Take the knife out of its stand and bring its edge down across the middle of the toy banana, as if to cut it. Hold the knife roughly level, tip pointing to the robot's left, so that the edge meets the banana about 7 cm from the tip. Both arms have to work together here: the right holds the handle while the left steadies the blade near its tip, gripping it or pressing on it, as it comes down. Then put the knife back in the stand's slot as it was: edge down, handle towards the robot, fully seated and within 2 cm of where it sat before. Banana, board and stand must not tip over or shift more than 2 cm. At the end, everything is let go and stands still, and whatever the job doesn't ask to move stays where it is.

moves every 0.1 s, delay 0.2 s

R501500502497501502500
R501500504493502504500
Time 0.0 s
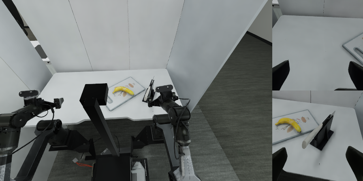C547 R530620355483552584597495523100 L385622347495554584600497508100

R502501509487505506490
R503501513483507507490
R502502516481509507489
R502502518480510507493
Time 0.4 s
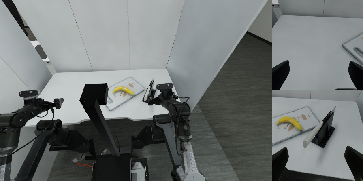C547 R530621356482558579598502520093 L385622347495554584600497508100

R500503520480511506489
R499504521480512505492
R497506523480513502489
R495508524481514501492
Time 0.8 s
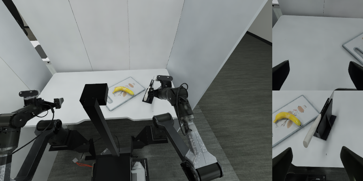C547 R530622362485574566599514508079 L385622347495554584600497508100

R493511526482516498488
R492513528483517496491
R490514526485515495494
R490513522489513495500
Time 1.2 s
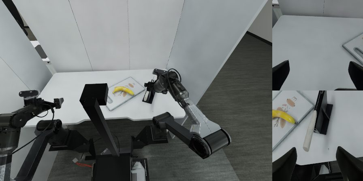C547 R528624368491586551598515491066 L385622347495554584600497508100

R491511518492510495500
R493509514493509495500
R497505509496505496500
R497504507497504496500
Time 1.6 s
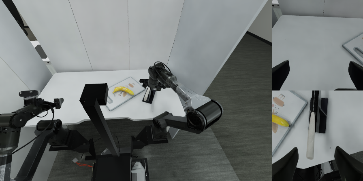C547 R524629376503593537596507474061 L385622347495554584600497508100

R497504506497503496500
R497504507498503496500
R497505506498504496500
R497505506498504496500
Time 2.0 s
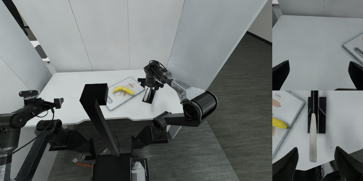C547 R523631379507594534595504469061 L385622347495554584600497508100

R497505507498503496500
R498503506498502497500
R499501504
R500500502
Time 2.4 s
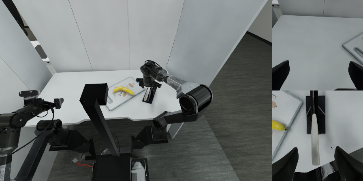C547 R521633380512595530594500465061 L385622347495554584600497508100

hold
hold
hold
hold
hold
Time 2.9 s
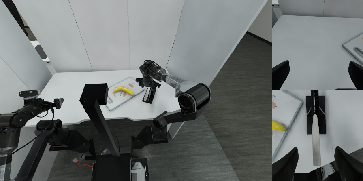C547 R521634381512595530594499465061 L385622347495554584600497508100

hold
hold
hold
R499512499493500502500
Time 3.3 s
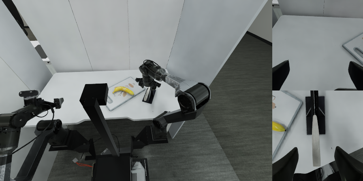C547 R521633381513595530594498465061 L385622347495554584600497508100

R497523498487500505500
R497520498489499505500
R495520498492499505491
R496520499496499504491
R497522499496499503500
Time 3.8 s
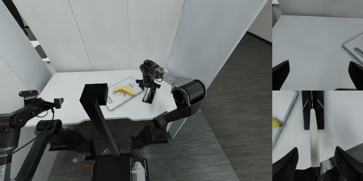C547 R521638380512597519593496464061 L385622347495554584600497508100

R497520499497500503500
R497517500498500503500
R497512500499500503500
R498511500499500503488
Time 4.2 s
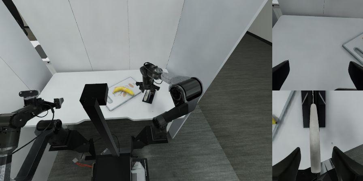C547 R521644380510598515594495466052 L385622347495554584600497508100

R498511500499500503488
R498511500500500502494
R498512500
R498510500
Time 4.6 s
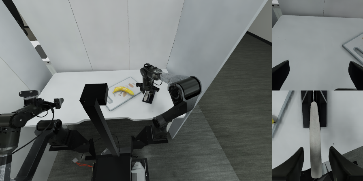C547 R520647380509599514594496466041 L385622347495554584600497508100

R499507500
R499504500
R499503500
R499503500
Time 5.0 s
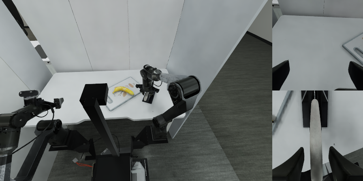C547 R520649380509599514594496467041 L385622347495554584600497508100

R499503500
R499503500
hold
hold
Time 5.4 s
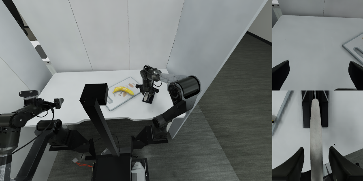C547 R520650380509599514594497467041 L385622347495554584600497508100

hold
hold
R500500499499501501460
R500500499499501501460
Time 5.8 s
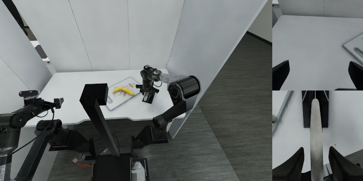C547 R520650380508599514594497466041 L385622347495554584600497508100

R500500500500500500475
R500500500500500500482
R500500500500500500482
R500500500500499500482
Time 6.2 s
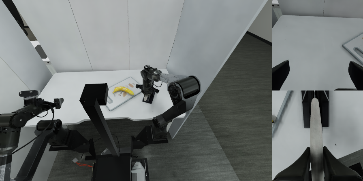C547 R520650380507599514594498465018 L385622347495554584600497508100

R500497500
R500494500501500499490
R500487500
R500480501503500499490
R500471502505500498490
R500465502507499498490
R501464502507499498490
R502466502507499498490
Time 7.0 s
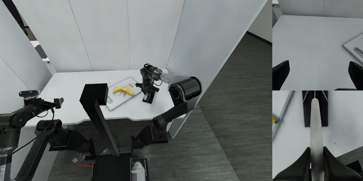C547 R520646380508599515594498465018 L385622347495554584600497508100

R502476502505500498490
R502485502504500498490
R502490502503499499490
R502491502503499499490
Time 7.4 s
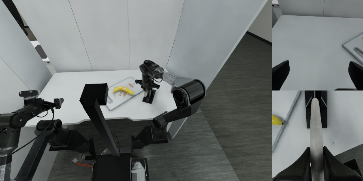C547 R519638380510598519594498465018 L385622347495554584600497508100

R502491502503499499490
R502491502503499499490
R501493502
R501496501
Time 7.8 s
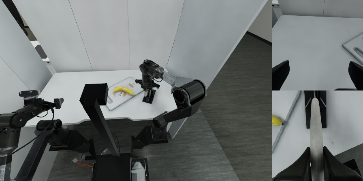C547 R520637380510598520594497465018 L385622347495554584600497508100

hold
hold
hold
hold
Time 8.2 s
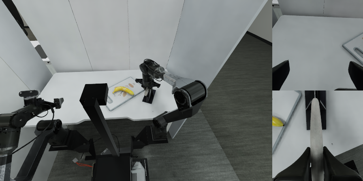C547 R520636380511597522594497466018 L385622347495554584600497508100

R499498503500497500490 L501498502499501500500
R499496505500494500490 L502496503499502501500
R498495510501488499490 L503491508497505502495
R498495513500484498490 L505485512497507502495
R497496516500481497490 L508480518496510503493
R496498518499479497490 L510477522496511504495
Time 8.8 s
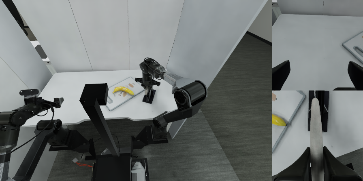C547 R520634382510597524596497474018 L386621348497557582600497506097

R494500519499477498490 L511477526496512505493
R493502521500476498490 L513479528496513506495
R492503522500476499490 L515481531497513505493
R492503523501476499490 L516483532497513506494
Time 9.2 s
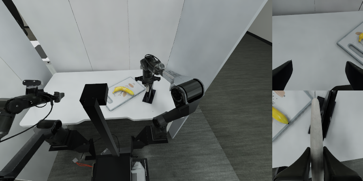C547 R520632387508597525600492498018 L389615354504563578600501494088

R492503523501476499490 L520485533497513504492
R492503523501476499490 L522486534497513504495
R492503523501476499490 L523489534497513505493
R492503524501476499490 L523491535497513505495
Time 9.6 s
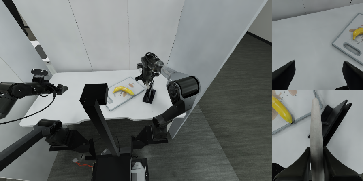C547 R519633392504596526597490522018 L393611362510567573598505481080

R492502524501476500490 L525494535497513505493
R492502524501477500490 L527496534498513505495
R492502523501477500490 L530499532498512504494
R492502523501477500490 L530501531498512504500
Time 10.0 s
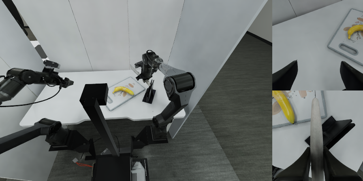C547 R518633398500597526587487548018 L400609373516573567594509468072

R493502524502477500490 L530503531498511504494
R493502524502477500490 L531504530499511504495
R493503523502477499490 L532506528499511504494
R493503523501477499490 L532509527499512505500
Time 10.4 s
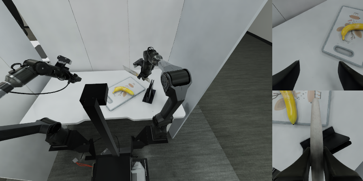C547 R516633405495597525568485572018 L410611384521578559588511454063

R493504523501477500490 L533509525499512505495
R494505522500477500490 L533510524499511504500
R494508520500477499490 L534512523499511504494
R494511519500477499490 L534513522500511504500
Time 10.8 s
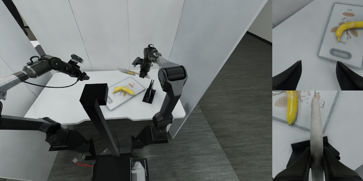C547 R515633413491597524545482587018 L420616392524581553582513443057

R494514518499477499490 L535515520500511504500
R494515518499477499490 L535516518500510503500
R494516519499477499490 L535517516500510503500
R495517519499477500490 L534518515500510503500
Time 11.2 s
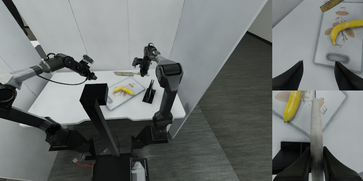C547 R513636419487597521519481596018 L430621398526584547574514434052

R495517518499477500490 L534519513500510503500
R495517518499477500490 L535520512500510503500
R494516518499477499490 L535521511500510503500
R494515517499477499490 L534522510500510503500
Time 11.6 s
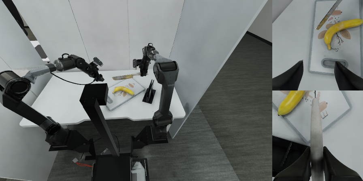C547 R512641426485597518491481598018 L440629402527587542567514427052

R495513517499477500490 L534522508500510503500
R495512517499478500490 L534523507500510503500
R496509514499481500490 L532522505500509503500
R496507511498484500490 L529521504501509503500
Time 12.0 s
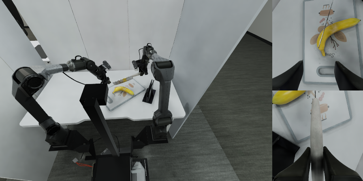C547 R511645433483598514464481591018 L450637405527589537558515420052

R497505505498490501490 L523521506501506501500
R498504501498496502490 L517520509502504500500
R499504499498499503490 L513518510
R499504499498500503490 L510511508
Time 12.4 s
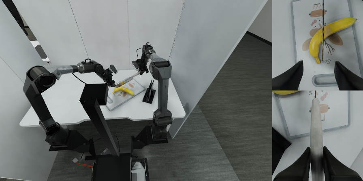C547 R510646437483598511448482584018 L458646406527590533552515416052

R498504499498501503490 L510508507
R498504499498501503490 L509507507
R499503499498501502490 L509507507
R499502499 L508506506
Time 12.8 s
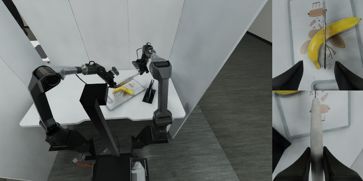C547 R510646437482598511448482583018 L459651408527590533552515416052

L508505506
L508505506
L508506506
L507503505
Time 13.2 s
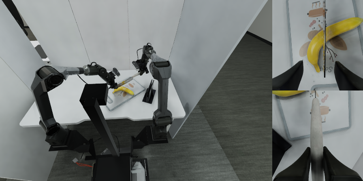C547 R510647436481598509449482584018 L460654409527590533552515416052

L506501504
L505498503
L505498502
L505498502
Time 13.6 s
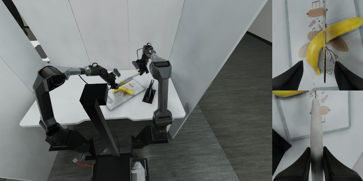C547 R510647436481598509449482584018 L461655410527590533552515416052

L505498502
L504498502
L503499501
hold
hold
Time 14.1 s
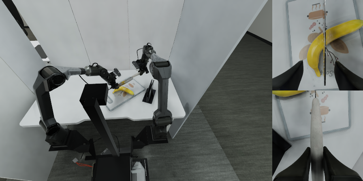C547 R510647436481598509449482584018 L462655410528590534551516416052

hold
hold
R502500502 L503498499500500500480
R503500505 L506495499500500500480
R503500505 L506495498500500500483
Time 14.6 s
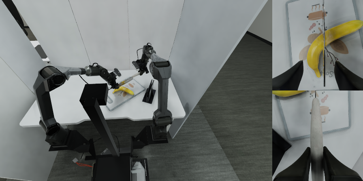C547 R510647436481598509449482584018 L462655410528590534551517415047

R504500504 L503497497499499500491
R503500502 L500500497
R502500501 L498501497498498501500
L498501497498499501475
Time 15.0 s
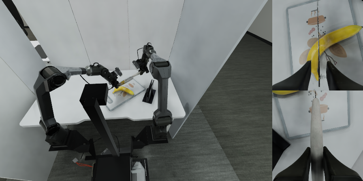C547 R510647438481598509449482584018 L465653411529589536550518415025

L497502497498499501475
L497502498498499501490
L498502497
L498502498
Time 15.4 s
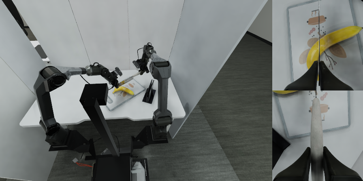C547 R511647438481598509449482584018 L465653411529589536551517416002

L498502498
R500503501 L498506498
R500506501 L498509498
R500513501 L499515498
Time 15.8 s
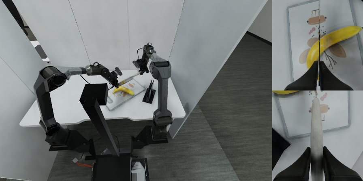C547 R511647438481598509449482584018 L465653411529589535551517416002

R501519500 L498522498
R501516500 L499519499
R501515500 L499518499
R501513501 L499517499
R500513501 L499517499
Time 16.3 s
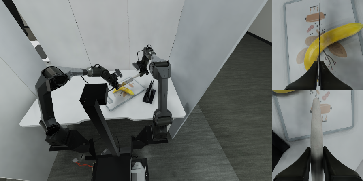C547 R511652437481598508449483584018 L465657410529589535551516416002

R500511501 L498515499
R500511500 L498514499
R500510500 L498514499
R500508501 L498511499
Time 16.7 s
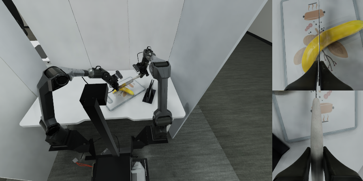C547 R511655437481598508449483584018 L465660410529589535551516416002

R500507501 L498511500
R500508501 L498511500
R500508501 L498511500
R500507501 L498511499
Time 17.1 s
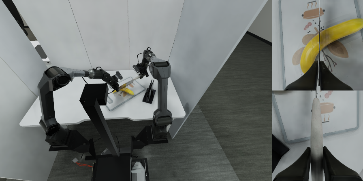C547 R511656437481598508449483584018 L465662410529589535551516416002

R500507501 L498511499
R500507501 L498511499
R500507500 L498511499
R500507500 L498511499
R500507500 L498510499
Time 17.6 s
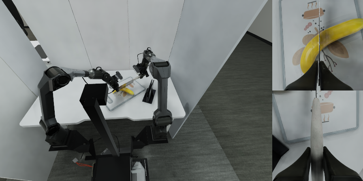C547 R511657437481598508449483584018 L465662410529589535551516416002

R500506500 L498510499
R499506500 L498510498
R500505500 L498510498
R500504500 L497511498
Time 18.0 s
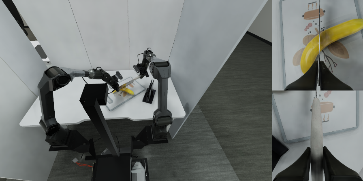C547 R511657438480598509449482584018 L465662410529589535551517416002

R500503500 L497511498
R500503500 L497511498
R500503500 L497511498
R500502500 L497511498
R500502500 L497511498
R499502500 L497511498
L497511498
L497511498
L497511498
R499497499 L497506498
R499492499 L497502498
R499489499 L497498498
R499485499 L497495498
R500483499 L497493498499500502540
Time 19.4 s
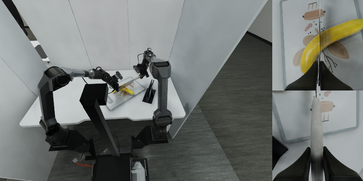C547 R511657438480598509449482584018 L465662411529589536551517416002

R500481499 L498491498499500501540
R500479500 L500488500500500500540
R500477499 L503484503502500498522
R500476498 L501472501503500497508
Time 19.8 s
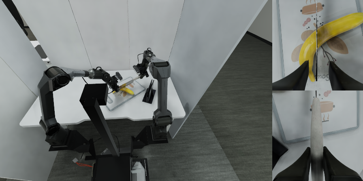C547 R511658438481598508449483584018 L463663409526591532550516415040

R499474498 L498462497503500497500
R499473498 L495453493502499497500
R499473498 L492450489
R499474497 L493457489
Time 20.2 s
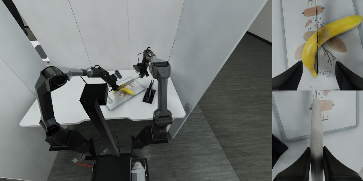C547 R512656439481598508449483585018 L462657408526591533550517415054

R499474495501502501490 L487459493502497496500
R500474493501504501490 L481460497502494495500
R500473493501504501490 L477462499502492495500
R500472489502507502490 L473463499502491495500
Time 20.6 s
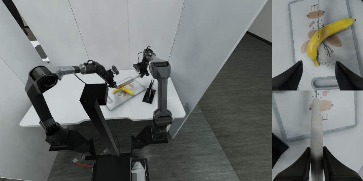C547 R512655439482598508450484585018 L459645405527590534550517415054

R500473487502510502490 L470464497502490494500
R500474487502512503490 L471466497502490494500
R500472488503514503490 L470467495502489494500
R501470487503516503490 L469467493502489493500
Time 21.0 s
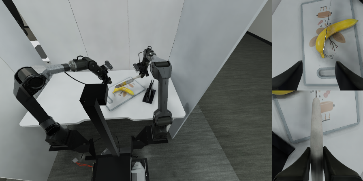C547 R512654435482598507458486590018 L450634404527588539557518420054

R500469488503516503490 L470469492502489494500
R500468487503516503490 L469470491503489493500
R501467487503516503490 L467471488503488493500
R501468487503515503490 L468474488503489493500
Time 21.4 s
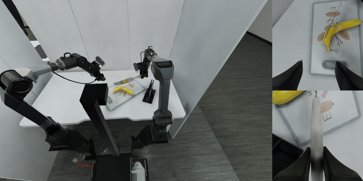C547 R513651431482598510475486596018 L440625402526586543565517426054

R501467487504516503490 L468476486503489493500
R501467487504517503490 L467478483503488493500
R501468487504516503490 L468480483503488493500
R501466485503518503490 L470482483504489493500
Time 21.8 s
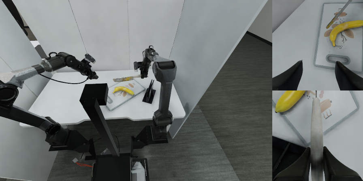C547 R514647426483598513493486599018 L430619398525583549573517434054

R502465483503521503490 L471484482504489493500
R502465481503524504490 L476487484503490494500
R503466479503524504490 L481490486503492494500
R503470479503524504490 L489492492502494495500
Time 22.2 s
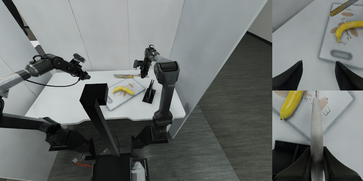C547 R514642422485598516515486598018 L420614392523581554580516443054

R503472480503524504490 L495494496501496496500
R503476480504525504490 L499494499501497497500
R503479480504525504490 L500494499501498497500
R503480480504525504490 L500494499501498497500
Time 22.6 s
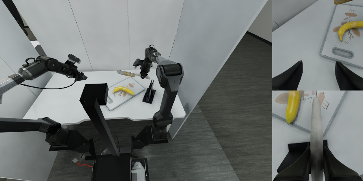C547 R515638415488598519542488590018 L416613389522580556583515446054

R504481481504525504490 L499494499501498497500
R504481481504525504490 L500495500501498497500
R504481481504525504490 L500496500
R504482481504525504490 L500498500
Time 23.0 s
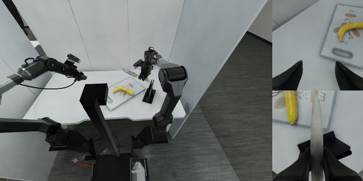C547 R516637408492598521566489575018 L416613389523579557584514447054

R504482481504525504490 L500498500
R504483481504525504490
R505483481504525504490
R505483480504525504490
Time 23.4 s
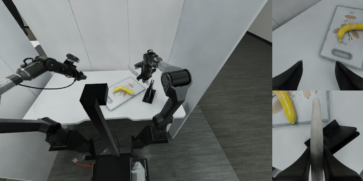C547 R517637401497597522584490553018 L416612389523579557585513448054

R506484479503525503490
R506484478502525503490
R507485477502525503490
R507485477502525503490
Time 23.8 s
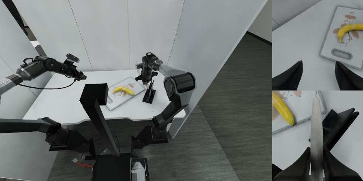C547 R518636395501597524596492528018 L416612389523579557585513448054

R508486477502525503490
R508488478502524503490
R508490479502522503490
R507490483502518502490
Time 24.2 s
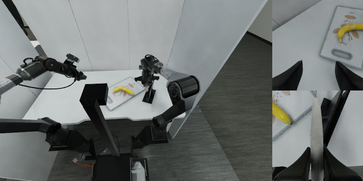C547 R519636389506597523600494501018 L416612389523579557585513448054

R506490486502514502490
R506491488502512501490
R506491488502511501490
R506491490502509501490
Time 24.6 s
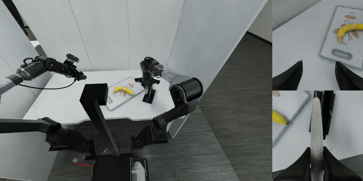C547 R519636385508597521598496481018 L416612389523579557585513448054

R506491490502508501490
R506492490502508501490
R505491492502506501490
R505489495502504500490
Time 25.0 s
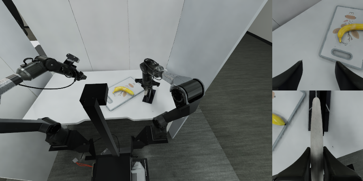C547 R519638382509597521596497472018 L416612389523579557585513448054

R505488497502502500490
R505488497
R505488497
R505488497
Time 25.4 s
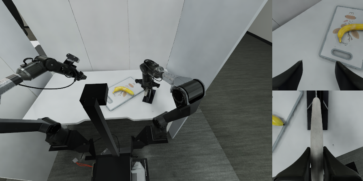C547 R520638382509598520595498468018 L416612389523579557585513448054

R504489498
R502492500
R500495501
R500498501
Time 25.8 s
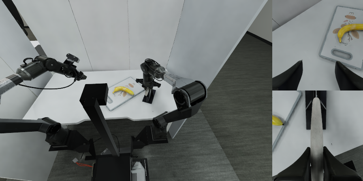C547 R521636381510597521595498468018 L416612389523579557585513448054

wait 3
R499504500
R499508500
R499510500
R499510500
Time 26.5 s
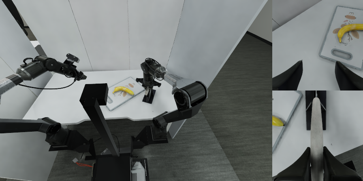C547 R521635381510597521594498467018 L416612389523579557585513448054

R498511501
R498512501
R498513501
R498512501
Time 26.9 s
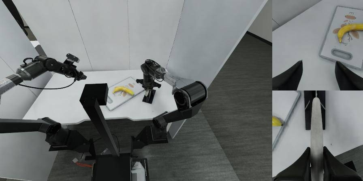C547 R521637380510597521594498467018 L416612389523579557585513448054

R498509501
R498507501
R499506501
R499506501
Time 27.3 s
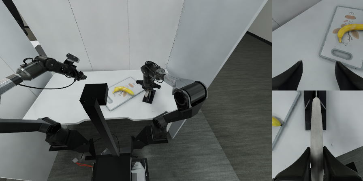C547 R521639380510597522594498467018 L416612389523579557585513448054

R499506501
R499505501
R499503501
hold
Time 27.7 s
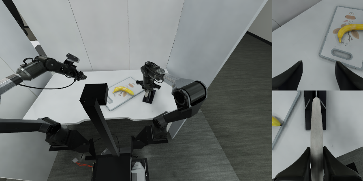C547 R521640380510597522594498467018 L416612389523579557585513448054

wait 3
R499501500
R498502501
R499504501
R499506501
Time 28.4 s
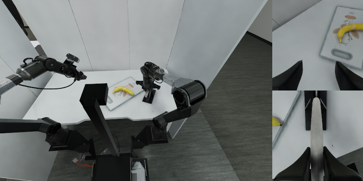C547 R521640381510597521594498467018 L416612389523579557585513448054

R499507500
R500507500
R500507500
R500507500
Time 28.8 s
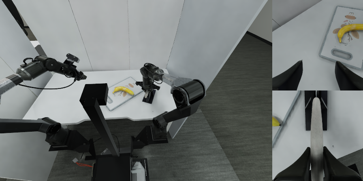C547 R521643381510597521595498467018 L416612389523579557585513448054

R500508501
R500508501498500501490
R500505500
R500503500
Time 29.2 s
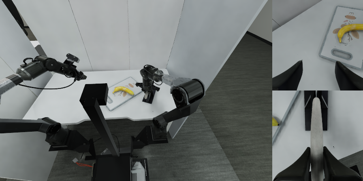C547 R520645381510597521595497468018 L416612389523579557585513448054

hold
hold
hold
hold
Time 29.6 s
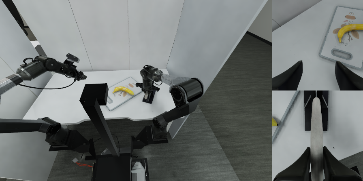C547 R521646381510597521595497468018 L416612389523579557585513448054

hold
hold
hold
hold
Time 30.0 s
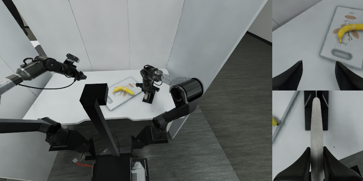C547 R520646381509598520595498468018 L416612389523579557585513448054

R500503500498500500490
R500506500497500501490
R499506500497500501490
R499507500497500502490
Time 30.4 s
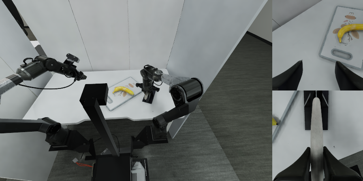C547 R521647381509598518595497468018 L416612389523579557585513448054

R499508500496500502490
R499507500497500501490
R499505499497500501490
R500504499
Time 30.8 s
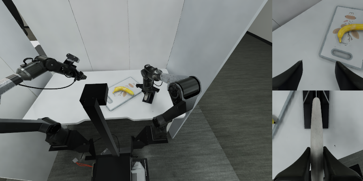C547 R520649381507599514595498467018 L416612389523579557585513448054

R500503500
hold
hold
hold
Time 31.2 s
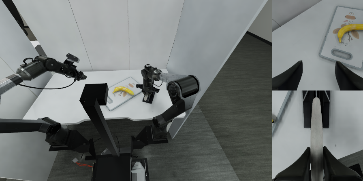C547 R520650380507599513595498468018 L416612389523579557585513448054

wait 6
R500501499499500500540
R500501499499500500540
R500500499500500500533
R501498500501500500513
R500498500
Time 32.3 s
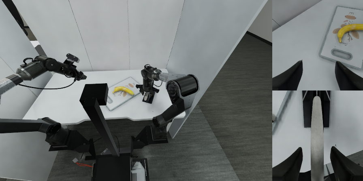C547 R520651380507599512595498468051 L416612389523579557585513448054

R500497500
R500497500
R500498500
R500490500503500499500
R501482500505500498500
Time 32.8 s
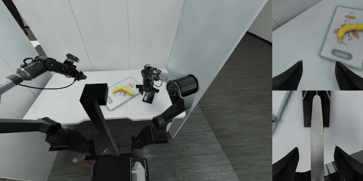C547 R520651380506599512595498468059 L416612389523579557585513448054

R501470500508500497500
R502460501510500495500
R502459501510500495500
R503462500510501495500
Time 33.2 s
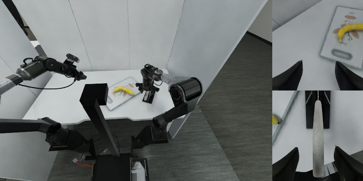C547 R520645381507598519595499468059 L416612389523579557585513448054

R503475499506501496500
R503487499503501497500
R503495500
R502497500
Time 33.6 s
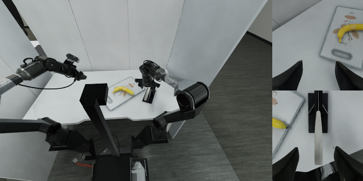C547 R520635381511595528595499468059 L416612389523579557585513448054

R502497500
R502497500
R501497501
R500498501
hold
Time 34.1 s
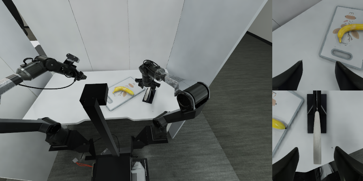C547 R520634381512595529595498467059 L416612389523579557585513448054

hold
hold
hold
hold
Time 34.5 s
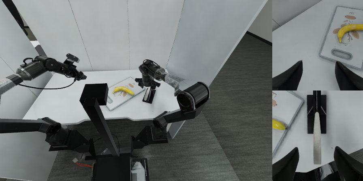C547 R520634381512595529595498467059 L416612389523579557585513448054

hold
hold
hold
hold
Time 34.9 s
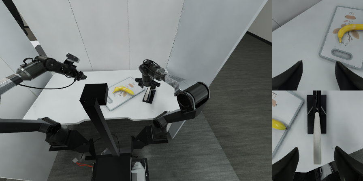C547 R520634381512595529595498467059 L416612389523579557585513448054

hold
hold
hold
hold
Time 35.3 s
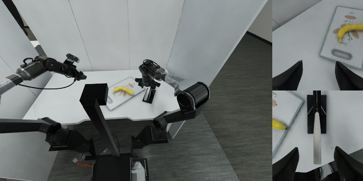C547 R520634381512595529595498467059 L416612389523579557585513448054

done
